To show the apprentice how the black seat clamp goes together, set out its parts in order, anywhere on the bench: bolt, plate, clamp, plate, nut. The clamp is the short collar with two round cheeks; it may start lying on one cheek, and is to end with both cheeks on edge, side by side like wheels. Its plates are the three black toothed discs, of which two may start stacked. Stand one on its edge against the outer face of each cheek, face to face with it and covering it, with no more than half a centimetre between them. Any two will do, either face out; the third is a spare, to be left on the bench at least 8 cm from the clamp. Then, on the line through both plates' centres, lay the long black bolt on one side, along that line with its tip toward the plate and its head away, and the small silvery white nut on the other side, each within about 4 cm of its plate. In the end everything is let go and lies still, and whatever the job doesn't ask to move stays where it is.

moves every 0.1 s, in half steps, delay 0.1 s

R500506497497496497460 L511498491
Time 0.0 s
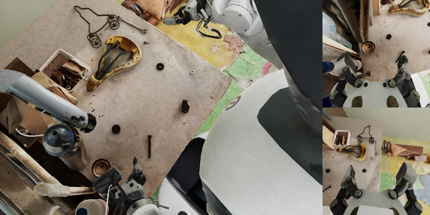C573 R508681382431557544554500584121e611677315 L466709259448557564577499564120e544640160

R498512494496490493460 L520496483
R498520494492484485460 L535494467
R496524493491482481460 L547490456
R495524494491480481465 L556492448
R492526488491478481479 L557492447
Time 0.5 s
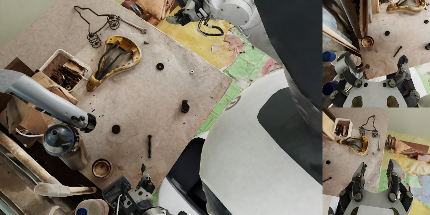C573 R508687379433568530541500591050e610675322 L475707252448556565577499563120e549630157

R496520493495484486493e502484551 L544494456
R495522491497482484500e505480557 L544494456
R495530488494476478500 L548490452
R495522491495482483500 L539496463
R493522492497484484500e495474555 L532498469
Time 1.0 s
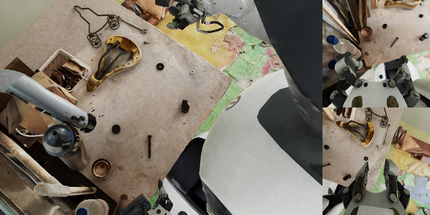C573 R507693376441579515525500597044e608671334 L487705241449557564577498563120e553615154

R492532485496476477500e494466566 L530494471
R495538488499472472500 L523498477
R494534487498472473500 L509504489
R491536484498474473500e468468552
R491536484500474473500e468462555
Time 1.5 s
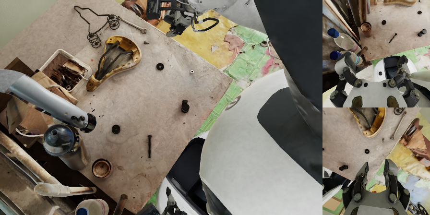C573 R505702371458591500502501600044e602665346 L491704238449557564577498563120e554609154

R495538488505472472500
R494536487503472473500
R492536485503472473500e457450551
R495536488507472472500e453446549
R495536491509472474500
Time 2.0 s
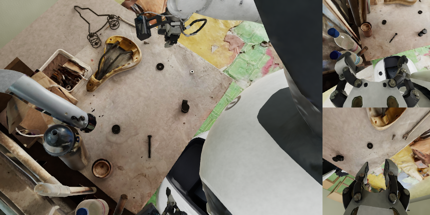C573 R504712367482598495478501597044e592656357 L491704238448557564577499564120e554609154

R494536490509472474500
R492536485510472475500e435460520
R492534485512472474500
R492534488514472474500
R491534487513472475500
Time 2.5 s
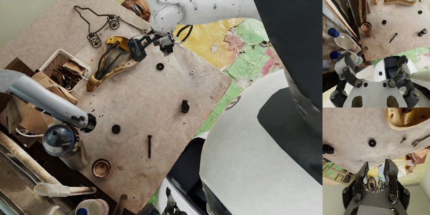C573 R503721363505600502455500589044e577647361 L490704238448557564577499564120e554609154

R494534487514472477500
R495532488517472477500
R496520493511482485500
R496516495509486489500
R497518497511484488500e457480487
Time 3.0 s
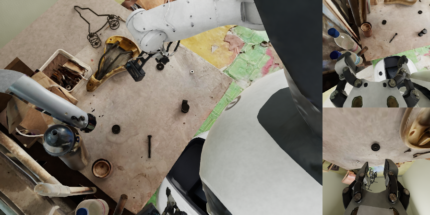C573 R501728361519597515439500579044e563644357 L490704238448557564577499564120e554609154

R496520490511482485500e453478483 Le492498494
R497510503509490492500 Le489498494
R497508500506492495500
R499510498508492493500
R498512494508490493500e468478488
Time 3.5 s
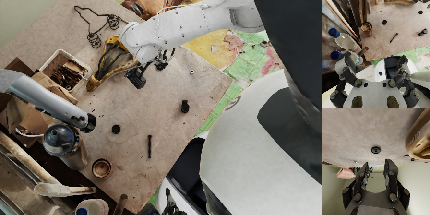C573 R500732359524594524431500572044e556641354 L490704237448557564577499564120e553609153

R500512494506490492500e468474491
R498506507510490494500
R496508501508490493500
R500506497505494496500
R503504497e487482498
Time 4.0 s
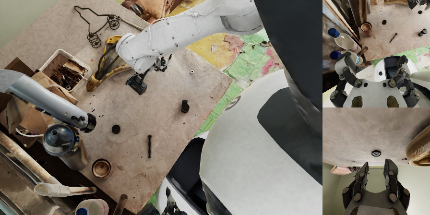C573 R500734358527591530425500567044e551638351 L490704238448557564577499564120e553609153

Re489482502
R498496507
hold
hold
hold
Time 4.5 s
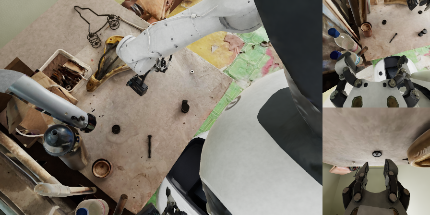C573 R500734358527591531425500567044e549637350 L490704238448557564577499564120e553609153

R498510501
R498520501
R502524499
R503516497e488490492
R502512499e486486493
R498508510
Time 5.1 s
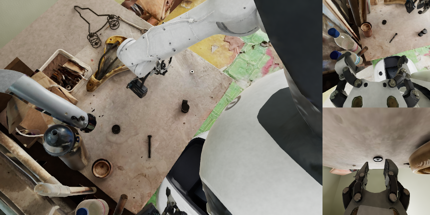C573 R500738358527591530425500567044e547638348 L490704238448557564577499564120e553609153

R500512506
R503516500
R502516499
R503510500499500498460e493494495
R502504499499500498460e494492500
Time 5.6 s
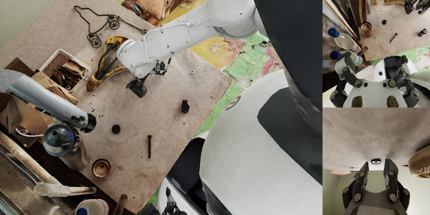C573 R500741358527591530426500567031e546638346 L490704238448557564577499564120e553609153

R501500504500498500469
R501500502500500500473
R503500500500500500473
R501500502500500500473
hold
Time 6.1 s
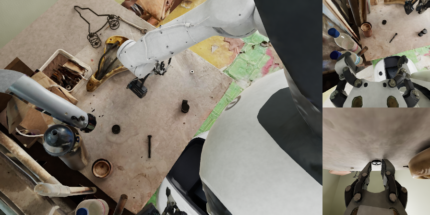C573 R500741358527591530425500567027e546636347 L490704238448557564577499564120e553609153

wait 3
R502484499498500501490
R500466497497500503490
R497466487491498514490
R494476478483494523490
R500486473478492527490
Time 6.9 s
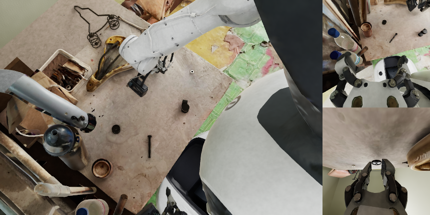C573 R500736356519595525424498565027e551632354 L490704238448557564577499564120e553609153

R499488472478494530490e556470555
R499490469475492530490e559478549
R501492470477490528490
R502494469477492528490
R501492465477492528490
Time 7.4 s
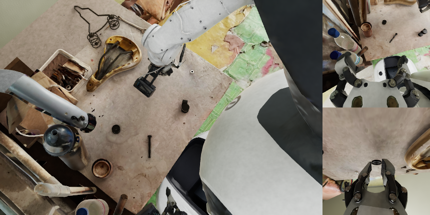C573 R499734348491600504421490560027e566627366 L490704238448557564577499564120e553609153

R501494467476492527490
R502496466474490528490
R505498466476490527490
R507500465474488525490
R504502465474488525490
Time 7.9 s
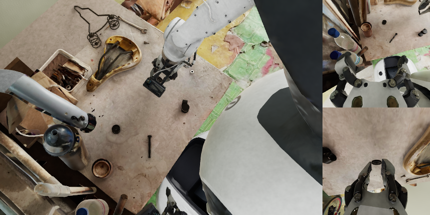C573 R498732340467592481418482555027e579628371 L490704238448557564577499564120e553609153

R506504468474488522490
R508506467474488522490e540526497
R508506469476488524490e536530495
R505506469474488522490
R503506470474488522490
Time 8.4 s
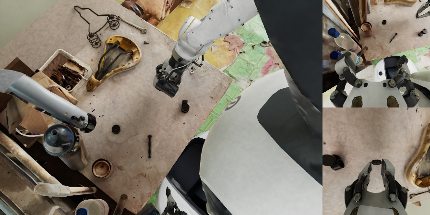C573 R499733331452576456417476549027e587633371 L490704238448557564577499564120e553609153

R500508473474488522490
R503510470474486522490
R504510483486492512490
R505512485488492511490
R501506480483490515490
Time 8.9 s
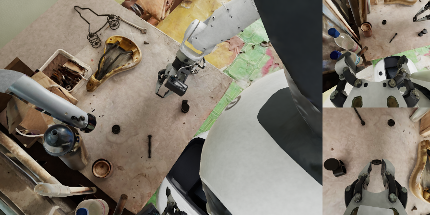C573 R498733325446557438416470546027e587639368 L490704238448557564577499564120e553609153

R504512483485492510490
R502510490492496507490
R501506489492494507490
R502504485489492509490
R501508483488492511490
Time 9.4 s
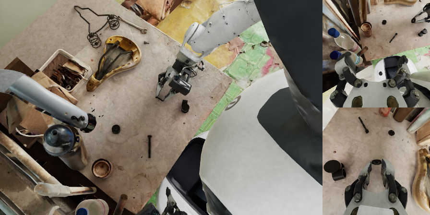C573 R499734322446545429416467543027e583643365 L490704238448557564577499564120e553609153

R502510485487492509490
R502508490491494505490
R502506496
hold
hold
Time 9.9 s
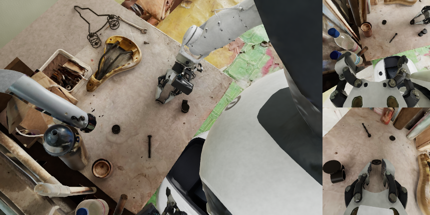C573 R499735320447538424416466542027e580647362 L490704238448557564577499564120e553609153

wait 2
R500508497
R500512497
R500514497
R502508499501502502514
R500504500501502502509
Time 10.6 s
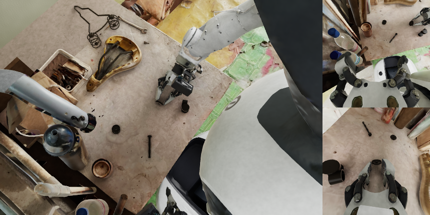C573 R499737320446538425416465542027e579648361 L490704238448557564577499564120e553609153

R500500500500500500507
hold
hold
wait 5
R506488513503502497500
R513476524505504496500
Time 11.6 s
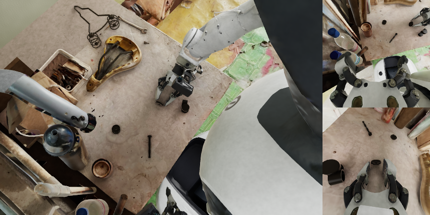C573 R499736320447539425416466542035e582647362 L490704238448557564577499564120e553609153

R511476522511512491500
R508482509515518487500
R509478498517522483500
R506478498520524480500
R508476493520524480527
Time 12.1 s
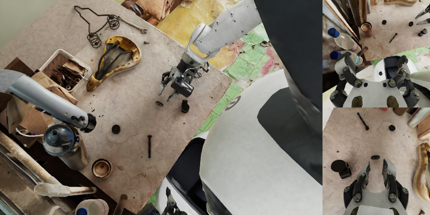C573 R502733324443558442419471551035e591639369 L490704238448557564577499564120e553609153

R509476492520524480527
R513478491518522479518
R513478491518522479500
R513480491518522479500e514496501
R516480488517522477500e504502499
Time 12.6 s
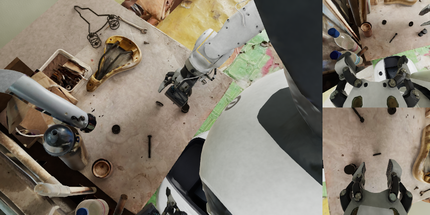C573 R506729323447578467426476563062e596634371 L490704238448557564577499564120e553609153

R518482487516522476500
R518484484514522474500
R515484487514522474500
R517484485516520473500
R518486487516518473500
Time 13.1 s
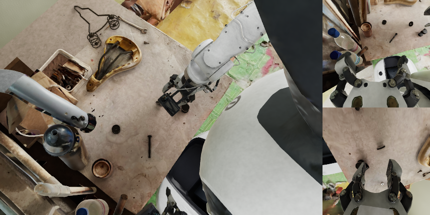C573 R511727322465593490436483575062e590635370 L490704238448557564577499564120e553609153

R515488487513518473500
R516494488512520471500
R515496490513520470500
R515500492513520470500
R512502492512518471500
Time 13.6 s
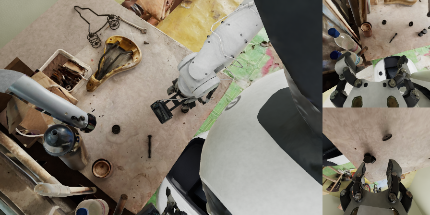C573 R517726319491599506446490584062e576637366 L490704238448557564577499564120e553609153

R513506494511518470500
R513510491509520468500
R512516492508518467500e428490467
R508518493506516471500e433482469
R502512506508510479500
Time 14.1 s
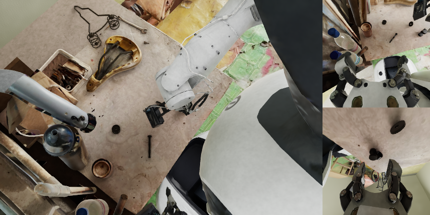C573 R520728317521597512458497591062e561638359 L490704238448557564577499564120e553609153

R504512505507508483500
R507514499504510483500
R509516498503510482500e459486475
R509516498501508480500e455480473
R499506508505504490500
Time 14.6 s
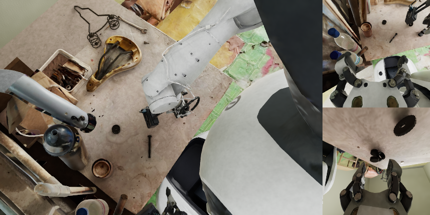C573 R522732317537592513465501594062e553637353 L490704238448557564577499564120e553609153

R500502506
hold
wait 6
R500514500
R500524500
R504526499499498498500
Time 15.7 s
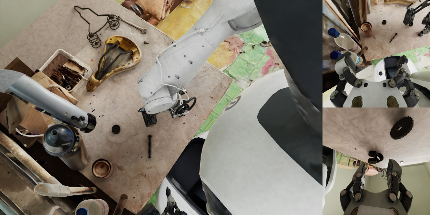C573 R521734318538591514467500594062e549636351 L490704238448557564577499564120e553609153

R503516497e481482490
R502514499e475474490
R497510508
R500514506
R500516500
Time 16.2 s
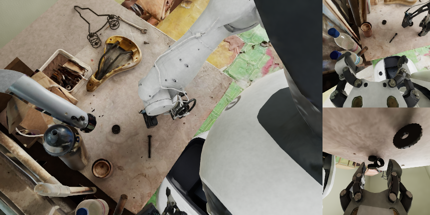C573 R522737318538591514466500594062e546634349 L490704238448557564577499564120e553609153

R502516499500498500500e482488486
R502512499e478482487
R497504505503496500460
R498502504500498500460
R499500498500498500460
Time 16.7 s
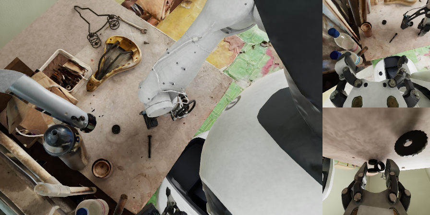C573 R522740318539591514465500594049e544633347 L490704238448557564577499564120e553609153

R500500500500500500460
R500500500500500500460
R500500500500500500460
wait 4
R498484501500500503490
R497466500498498504490
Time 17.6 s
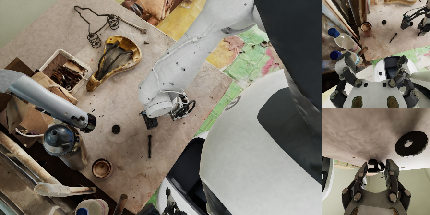C573 R522739318538591515465500594049e545631348 L490704238448557564577499564120e553609153

R489468502495492515490
R484480503493488525490
R487488506491486529490e526462541
R484492506488484532490e531466542
R485494510488482532490
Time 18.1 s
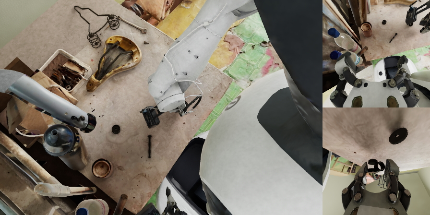C573 R518734319516598511456497590049e550624356 L490704238448557564577499564120e553609153

R487494509488482532490
R490494506487482530490
R490496506485482529490
R488498508485482529490
R488498508485482529490
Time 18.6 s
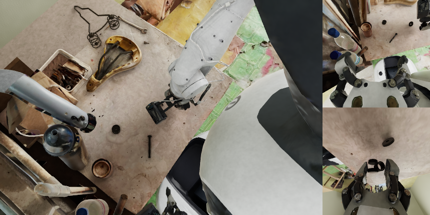C573 R513734321486599499443493582049e562620366 L490704238448557564577499564120e553609153

R488498508484482527490
R488498508481482527490e562504525
R487498509481482527490e562508523
R488500508480484526490
R488502508480482526490
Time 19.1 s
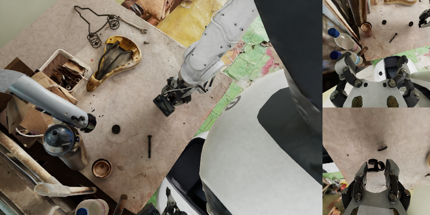C573 R508732322463591479431489572049e574620371 L490704238448557564577499564120e553609153

R489504509481482524490
R491506511480482523490
R489506509480482523490
R489506512479482521490
R489506509477482523490
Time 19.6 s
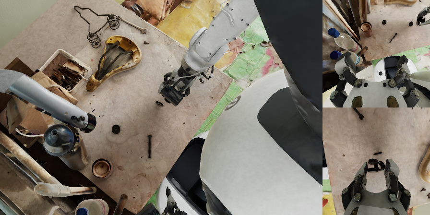C573 R504732323450574455422485561049e581624372 L490704238448557564577499564120e553609153

R488508511477482523490e503538492
R491510508477480520490
R491506505488488511490
R491506505487490509490
R489500499481484514490
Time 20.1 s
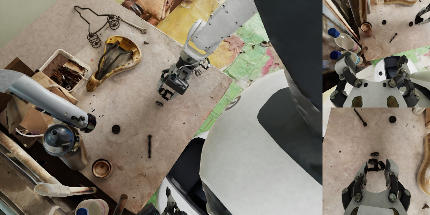C573 R502733325448557436417482552049e579631370 L490704238448557564577499564120e553609153

R491508505486488512490
R490506504485488510490
R490504501479484513490
R490506504485488510490
R496508501495496504490
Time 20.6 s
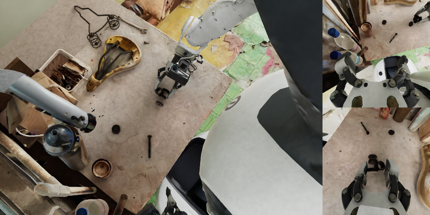C573 R500734326451541423413479544049e573639364 L490704238448557564577499564120e553609153

R499504498
hold
hold
R499498496
R499498496
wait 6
R499504496
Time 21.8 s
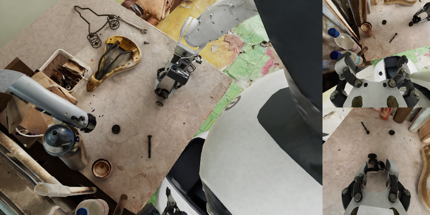C573 R499734326451541423413479544049e571642362 L490704238448557564577499564120e553609153

R498508491
R496512490498502501490
R495510491
R496510490
R494508490
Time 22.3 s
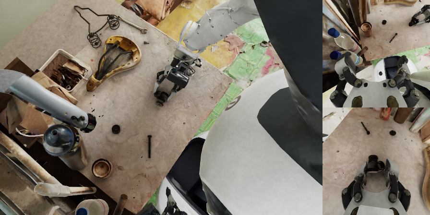C573 R499736323450539423413479545049e571643361 L490704238448557564577499564120e553609153

R495506494
R499502498502502499514
R500502503502502499509
R498498504500502500507
R497500505
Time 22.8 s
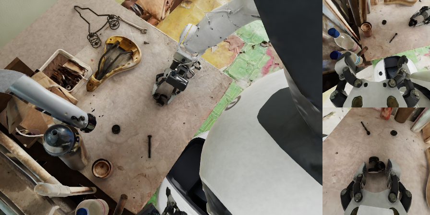C573 R498737322450540423413479545057e571644361 L490704238448557564577499564120e553609153

R498500504
hold
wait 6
R505484509
R510468518
R507462520510492494500
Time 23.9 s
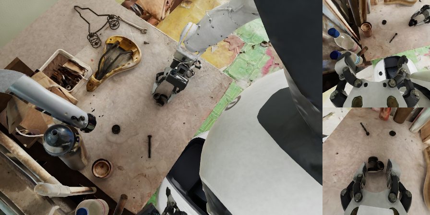C573 R499734324449540423414479546057e571640363 L490704238448557564577499564120e553609153

R506466513518484487500
R493470501524480487500
R489486494528478486500
R485490483528476486485
R483492483529476488485
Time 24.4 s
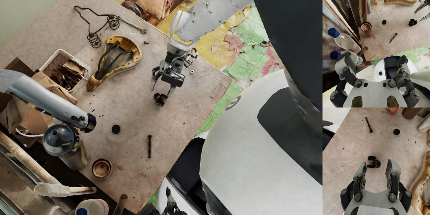C573 R498729324468561428405483527053e567628366 L490704238448557564577499564120e553609153

R479494482530476489490
R477494480530476489500e460474485
R475494477530476492500e459478480
R469494474529478496500
R469496471530476498500
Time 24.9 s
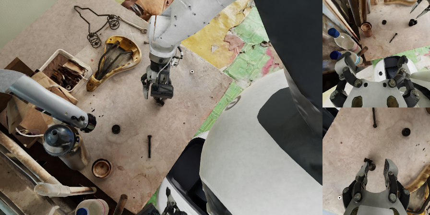C573 R492729320487581443401487503043e556621362 L490704238448557564577499564120e553609153

R469496471531476496500
R465496469531476499500
R462496469530474501500
R464500471531476502500
R462502472532476504500
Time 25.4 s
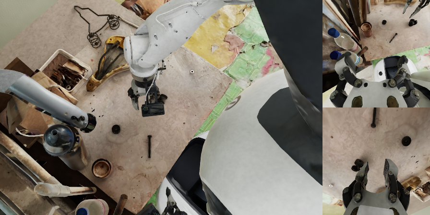C573 R483729314497594467403490479043e543617351 L490704238448557564577499564120e553609153

R465502469531476502500e445480431
R464502471531474505500e448482429
R465504478532474506500
R465506478531476508500
R466506474530476511500
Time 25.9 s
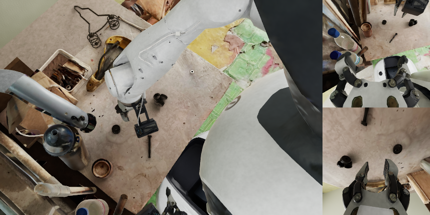C573 R474729307496600493410493457043e532614335 L490704238448557564577499564120e553609153

R469508471530474511500
R471510473528474510500
R470510475526476512500
R484508485517486507500
R488508486514486507500e500522484
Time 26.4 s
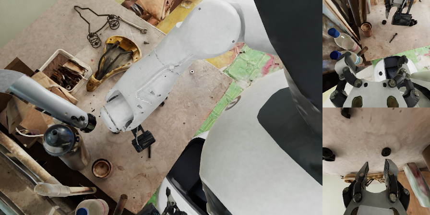C573 R466731300486598513421496439043e527617323 L490704238448557564577499564120e553609153

R484508490516484510500e501526486
R489510478512486508500
R494506484508492503500
R493506492508492503500
R492506497511490506500
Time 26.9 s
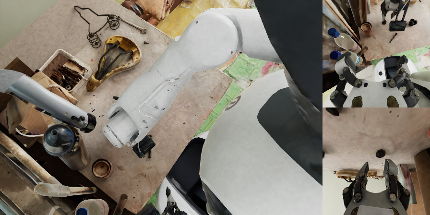C573 R463732298477595522428499431043e527620319 L490704238448557564577499564120e553609153

R491506492509490508500e503520495
R492506488508490506500
R494508487507492505500
R496506493505494503500
R502504493
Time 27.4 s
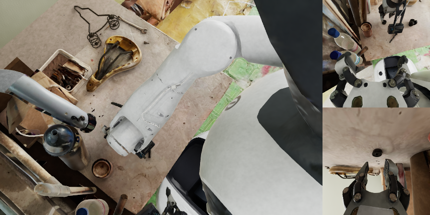C573 R460733297470591527433500425043e527624317 L490704238448557564577499564120e553609153

hold
hold
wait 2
R502510499
R500518500
R501520502
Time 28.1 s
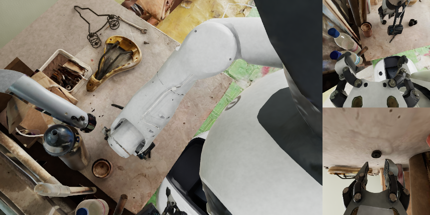C573 R460734296469591527434500425043e527626317 L490704238448557564577499564120e553609153

R503518503
R501518502
R501518502
R503516500
R501512502
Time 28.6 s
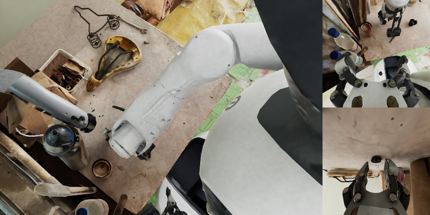C573 R460738296469591527434500425043e528630316 L490704238448557564577499564120e553609153

R501508502500500500460
R501504502502500499460
R500502503502500499469
R501502502500502500473
R501500502500502500473
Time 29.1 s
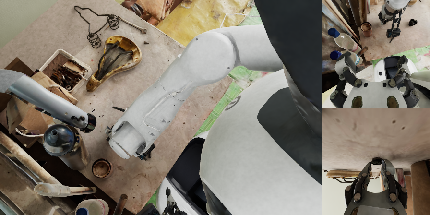C573 R460739297470591528434500425027e529631315 L490704238448557564577499564120e553609153

R501500502499500498473
hold
hold
hold
hold
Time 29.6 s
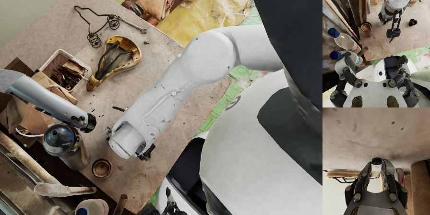C573 R460739296470592527434500425027e529630317 L490704238448557564577499564120e553609153

R503484503499502498490
R505466506496504498490
R511464512489512494490
R520474520482518489490
R528482526475522487490
R532484530474524486490
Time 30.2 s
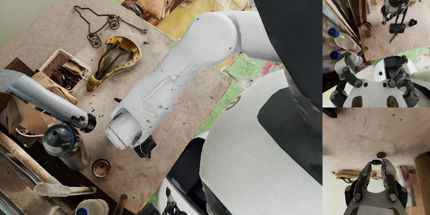C573 R465733299480596518425497434027e530625326 L490704238448557564577499564120e553609153

R533482532473524487490
R536480532471524488490
R539480535470524489490
R539480535469524492490e527462561
R542480535469524492490e530458559
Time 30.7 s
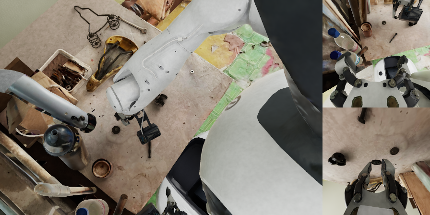C573 R475729306492599493412490453027e537620342 L490704238448557564577499564120e553609153

R544482544472522493490
R544484544469524495490
R546484540468524496490
R543484537468524496490e554486556
R543486537467522499490e558490551
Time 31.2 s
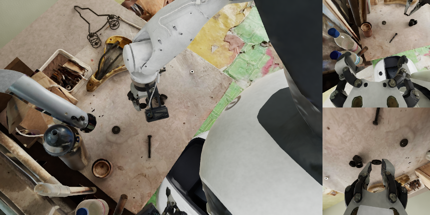C573 R486725315493594466404484476027e549616358 L490704238448557564577499564120e553609153

R544492541469522501490
R544496541467522502490
R544498536466522503490
R544504536469522504490
R540510531468522506490
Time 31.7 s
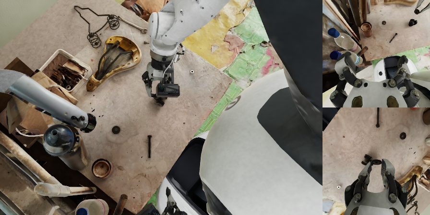C573 R496723324481579442403477500027e565618368 L490704238448557564577499564120e553609153

R539512529467522508490
R538520528468522509490
R532526525470520511490
R527532519471518512490
R519534515475516511490
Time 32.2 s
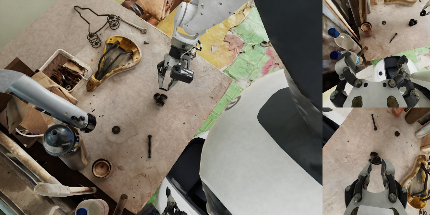C573 R503726330462557427408470524027e576627370 L490704238448557564577499564120e553609153

R514528509481514509490
R508524506487510506490e515544487
R505520503490508506490
R503518503490508506490
R503516503491506505490
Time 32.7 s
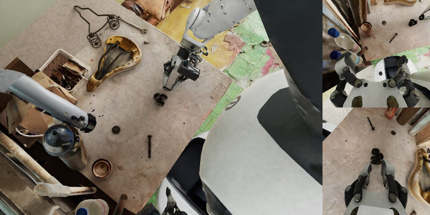C573 R506731331452544424413467536027e580637368 L490704238448557564577499564120e553609153

R501516502491506505490
R500516500492506507490
R502514499494504505490
R500508500
hold
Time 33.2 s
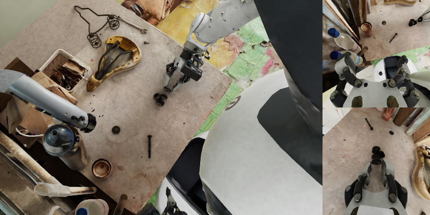C573 R506734332448538424415466541027e580643365 L490704238448557564577499564120e553609153

hold
hold
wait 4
R498504494
R495508488
R495510488
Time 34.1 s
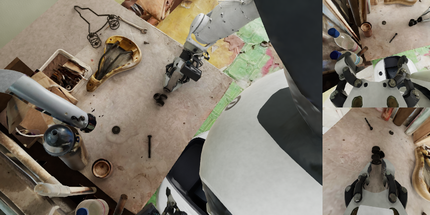C573 R505735331447538424416465541027e579644364 L490704238448557564577499564120e553609153

R495508488
R494508490
R494506487
R496506493
R499502496500500500514
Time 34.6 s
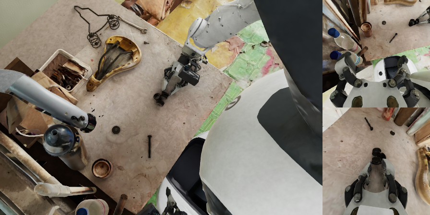C573 R504736328447538424416466541027e578645363 L490704238448557564577499564120e553609153

R500502500500500500509
R500500500500500500507
hold
hold
hold
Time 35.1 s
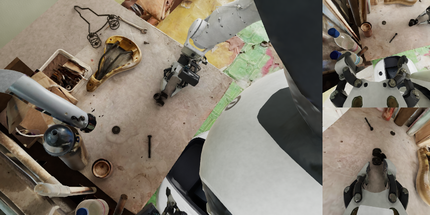C573 R504737328447538424416466541035e578643364 L490704238448557564577499564120e553609153

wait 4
R504486510503500497500
R510474520505500496500
R503470500511498488500
R496476474520496480500
R485470447524494479500
R483472438527494476500
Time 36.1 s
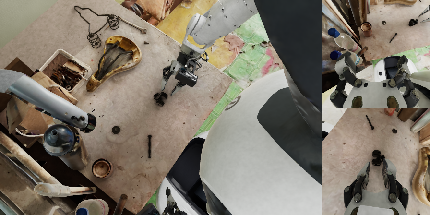C573 R504732326454555430411472536035e580635369 L490704238448557564577499564120e553609153

R482476428527490479492
R478480426528488481492
R485484452516492488495e479492497
R485488449515492490500e474498491
R485502444525494483500
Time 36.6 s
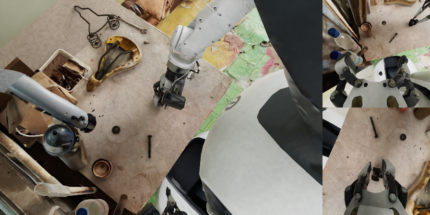C573 R500729313468576443406480526028e573627369 L490704238448557564577499564120e553609153

R487492442516492488500
R484494448518490490500
R484506445528490483500
R484496448516490491500
R485500449517490493500
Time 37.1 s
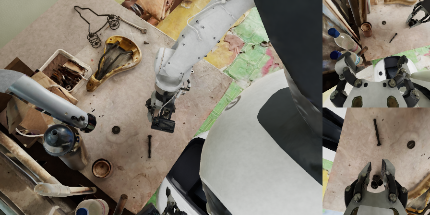C573 R496729298482588456402488516028e559627363 L490704238448557564577499564120e553609153

R486512454528490486500
R486502451519490491500e449512457
R487506464516492494500e462514459
R492514467519492491500
R490510458517490493500
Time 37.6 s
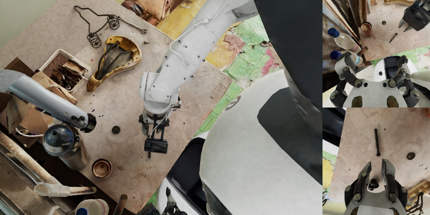C573 R493731290492596474400494508028e548628353 L490704238448557564577499564120e553609153

R493506474512494495500
R495508483512494495500
R498510486512494495500
R498510483510494496500
R499510487510496496500
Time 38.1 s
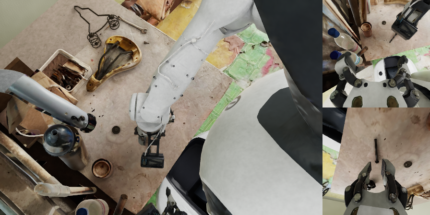C573 R491733285497599484400497503028e540629343 L490704238448557564577499564120e553609153

R499510487510496496500
R500510484509496495500
R499510487509496495500
R499506493506496498500
R503504497e503512497
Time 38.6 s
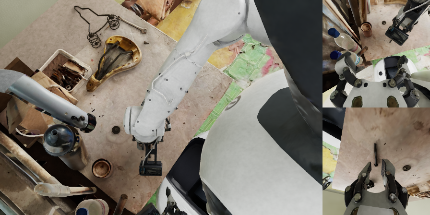C573 R490734282500600491400500500028e536630338 L490704238448557564577499564120e553609153

R504504502e505510503
R503502497
hold
hold
R502510499
R502518499
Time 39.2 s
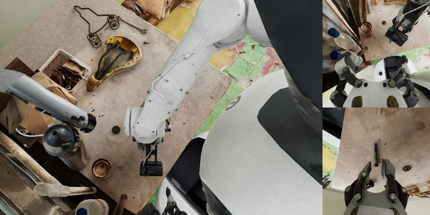C573 R490735282500600491400500499028e536631337 L490704238448557564577499564120e553609153

R503522500
R504520499
R504518499
R503518500e509522498
R503518500e510524496
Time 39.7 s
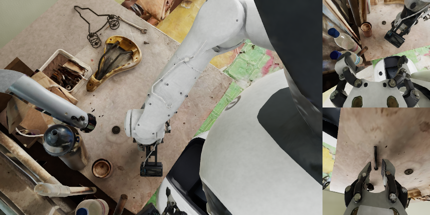C573 R490739282500600492400500499028e537634336 L490704238448557564577499564120e553609153

R503514497
R502506499499500498471
R500502500500500500471
R500500500500500500484
R502502499500500500494
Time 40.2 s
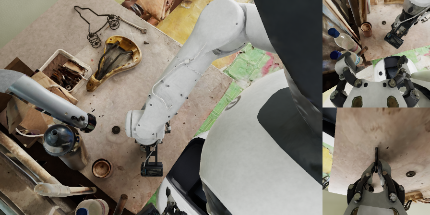C573 R491741282500600491400500499006e538636335 L490704238448557564577499564120e553609153

R502502499500500500494
R502500499500500500494
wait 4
R501484504
R502466509
R506462534500506500494
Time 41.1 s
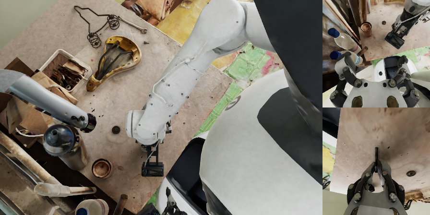C573 R492738283501600491400501499006e539635338 L490704238448557564577499564120e553609153

R515468556500512500494
R513480555501512502494
R516482552501510502494e534492548
R522482558500508500494e541492552
R522480568500510500494
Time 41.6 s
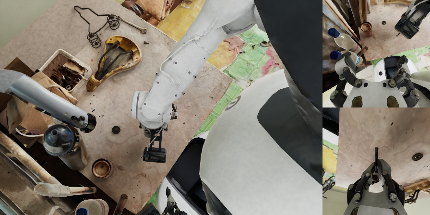C573 R496732296500600491400501509006e545631349 L490704238448557564577499564120e553609153

R511486543500506500494
R511486543498508501494
R519484555498508501494
R522482574500510500494
R514488543500506500494
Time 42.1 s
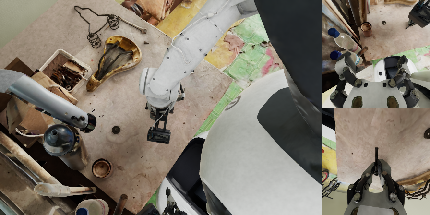C573 R500728310499600491401500516006e554627359 L490704238448557564577499564120e553609153

R515490545502506499494
R522488555500508500494
R525488574500512500494e556494536
R518492545502506499494e538502522
R516496542500508500494
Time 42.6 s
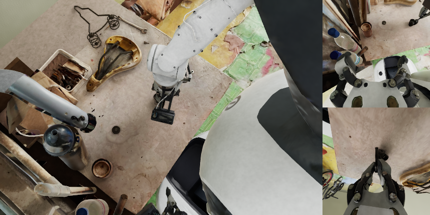C573 R505726324498600492403500523006e564624366 L490704238448557564577499564120e553609153

R521496551498510501494
R526496573500512500494
R517496544502506499494
R516512542502512499494
R518524551500516500494
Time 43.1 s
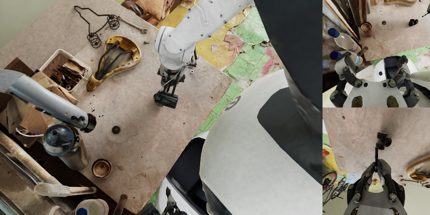C573 R509725334497600491405500531006e572623370 L490704238448557564577499564120e553609153

R524532564502518499494
R517522538500512497494
R509528513499508498494
R503536500e502528493
R504538499500504500494
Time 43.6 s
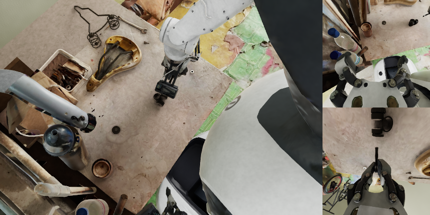C573 R512732344496600492409500541006e576625371 L490704238448557564577499564120e553609153

R503530495
R500524497499504498494
R500520497
R500518497
R502516499500502500494
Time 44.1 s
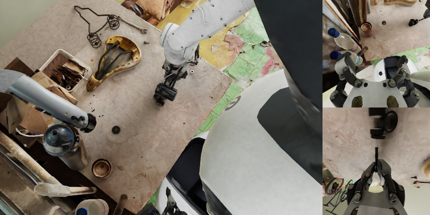C573 R512738343497600492410501543006e575630369 L490704238448557564577499564120e553609153

R503516500
R502518499
R502512499
R502506499500502500514
R502504499500502500512
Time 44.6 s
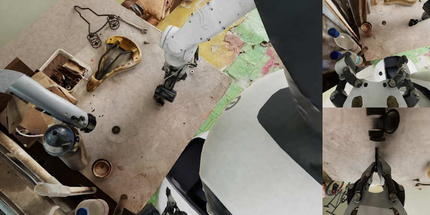C573 R511740343496600492410500545008e575631369 L490704238448557564577499564120e553609153

R504504499500500500509
R503502500
hold
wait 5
R502482499
R503464500
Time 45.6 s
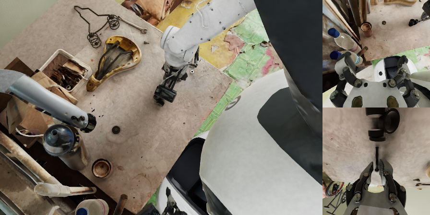C573 R512740343496600492411501545016e576630369 L490704238448557564577499564120e553609153

R511456509502488499500
R520456517504478499500
R534472523506470500500
R547486526507464499500
R549498526506466498513
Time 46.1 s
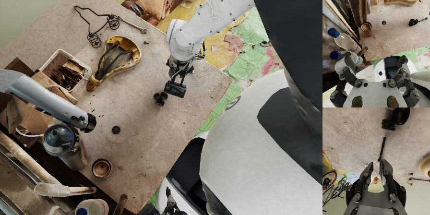C573 R519732347499600495403500525016e580625372 L490704238448557564577499564120e553609153

R540502521504472499513
R531504518504478499508
R518502508502488499500
R514502507500490500500e493478504
R514504509503488500500e490474504
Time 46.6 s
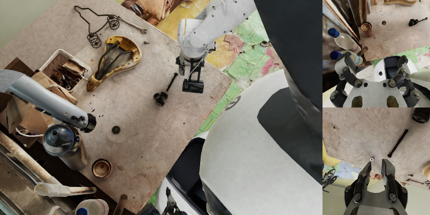C573 R526733350500600497400500507028e585622374 L490704238448557564577499564120e553609153

R515504514504486499500
R512504508503488500500
R511504506503490500500
R512504505500492500500e490480501
R512504508500492500500e486476502
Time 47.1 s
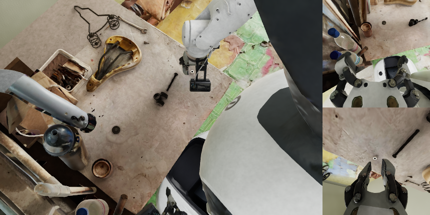C573 R530735351500600498400500498028e584619374 L490704238448557564577499564120e553609153

R506500510503492500500
R501500504
hold
hold
hold
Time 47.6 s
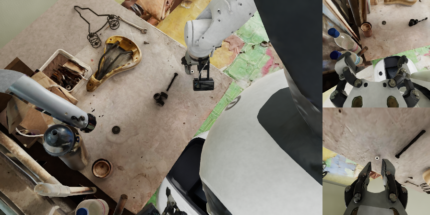C573 R531735352500600499400500494028e583617374 L490704238448557564577499564120e553609153

R497508500
R497516500
R502520499
R502518499
R502518499e480498496
R502516499e478496496
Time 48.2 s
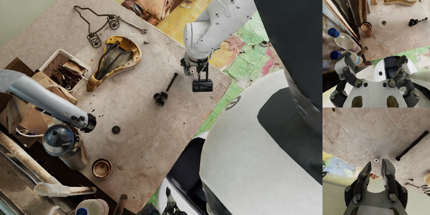C573 R530739352500600499400500494028e581618374 L490704238448557564577499564120e553609153

R503514503
R500510503
R500506500502500499471
R502502499500500500471
R500500500500500500483
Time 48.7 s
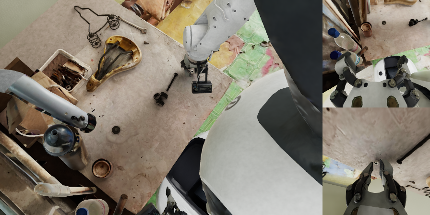C573 R530741352500600500400500494011e578618373 L490704238448557564577499564120e553609153

R501500502500502500489
R500500500500502500489
R500500500500500500489
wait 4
R499484498
R497466497
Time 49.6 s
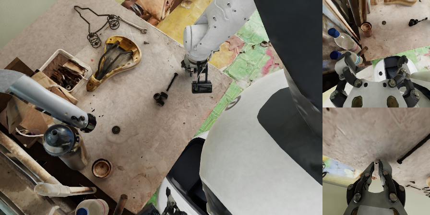C573 R530740352501600500400501494011e578618373 L490704238448557564577499564120e553609153

R477462477
R457466458
R463476461
R463480461
R458480455e451492484
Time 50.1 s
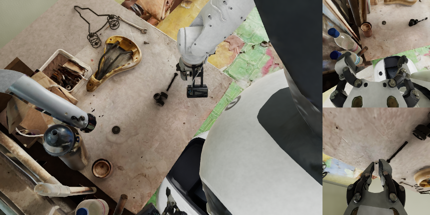C573 R524733345501600500400501495011e573616372 L490704238448557564577499564120e553609153

R451480444e445492479
R451480450
R450482449
R448484447
R453488446
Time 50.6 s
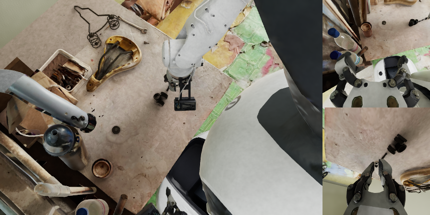C573 R513729331501600500400501494011e562615367 L490704238448557564577499564120e553609153

R451492444
R451494444
R451506444
R454516447
R459518451
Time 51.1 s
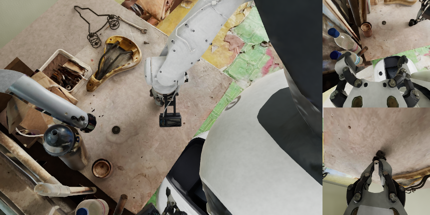C573 R501729318500600500400500494011e551619359 L490704238448557564577499564120e553609153

R474512467
R485520483
R491530492
R495532491
R499526493
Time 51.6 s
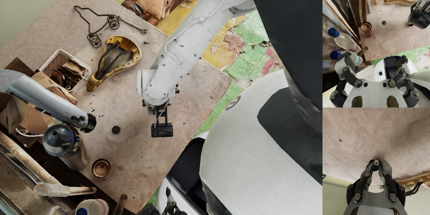C573 R497734313500600500400500494011e546623353 L490704238448557564577499564120e553609153

R499522496
R497518497
R497516497
R499516496
R499516496
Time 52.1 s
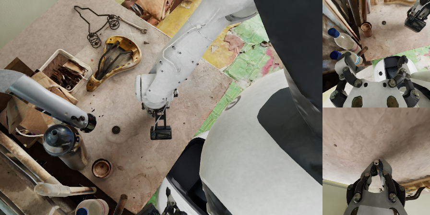C573 R496739312500600500400500494011e545627351 L490704238448557564577499564120e553609153

R500514497
R499508498500500500514
R500504500500500500512e493494495
R500500500500500500509e493492495
hold
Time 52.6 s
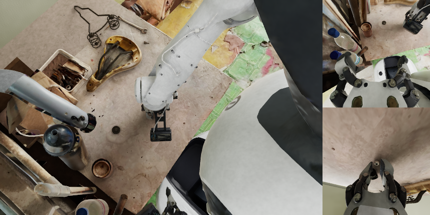C573 R496741312500600500400500494021e544627350 L490704238448557564577499564120e553609153

hold
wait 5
R500484500
R500468500
R501440504
R501422507
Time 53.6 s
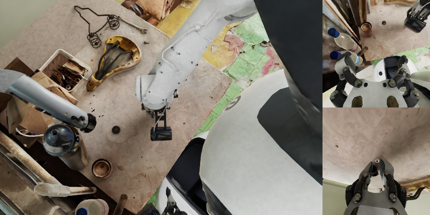C573 R497735312501600500400501494021e545622353 L490704238448557564577499564120e553609153

R511410522496500501538
R523406533493500501538
R534410548490500501526
R538414549487500501508
R543418555487502501500
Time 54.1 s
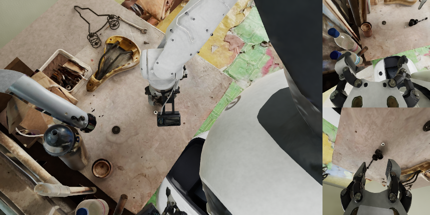C573 R504713320502600493400501494058e557608364 L490704238448557564577499564120e553609153

R542418554487502501500
R540418555489500502500
R539418554489500502500
R523450533493502501500e550462512
R503482513e513476499
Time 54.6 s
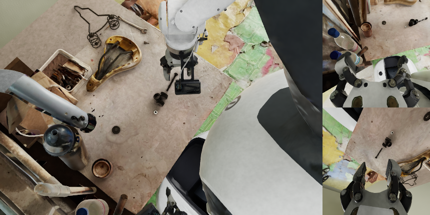C573 R514695332501598482400500495059e575598372 L490704238448557564577499564120e553609153

hold
hold
hold
hold
hold
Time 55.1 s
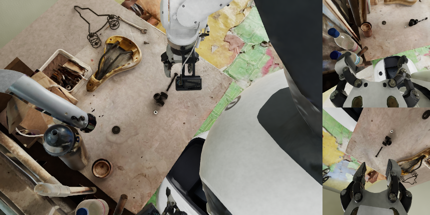C573 R514695332502598483400501495059e576595372 L490704238448557564577499564120e553609153

hold
hold
hold
hold
hold
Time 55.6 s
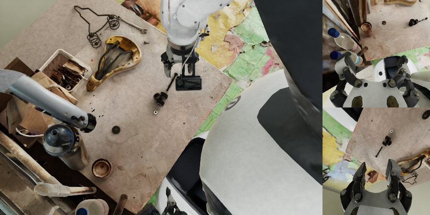C573 R514695332502598483400501495059e576595372 L490704238448557564577499564120e553609153

hold
hold
hold
hold
hold
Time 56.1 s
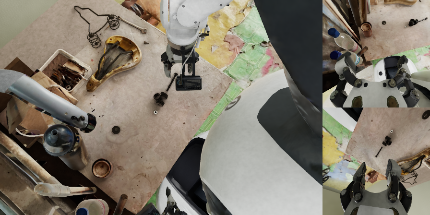C573 R514695332502598483400501495059e576595372 L490704238448557564577499564120e553609153

done
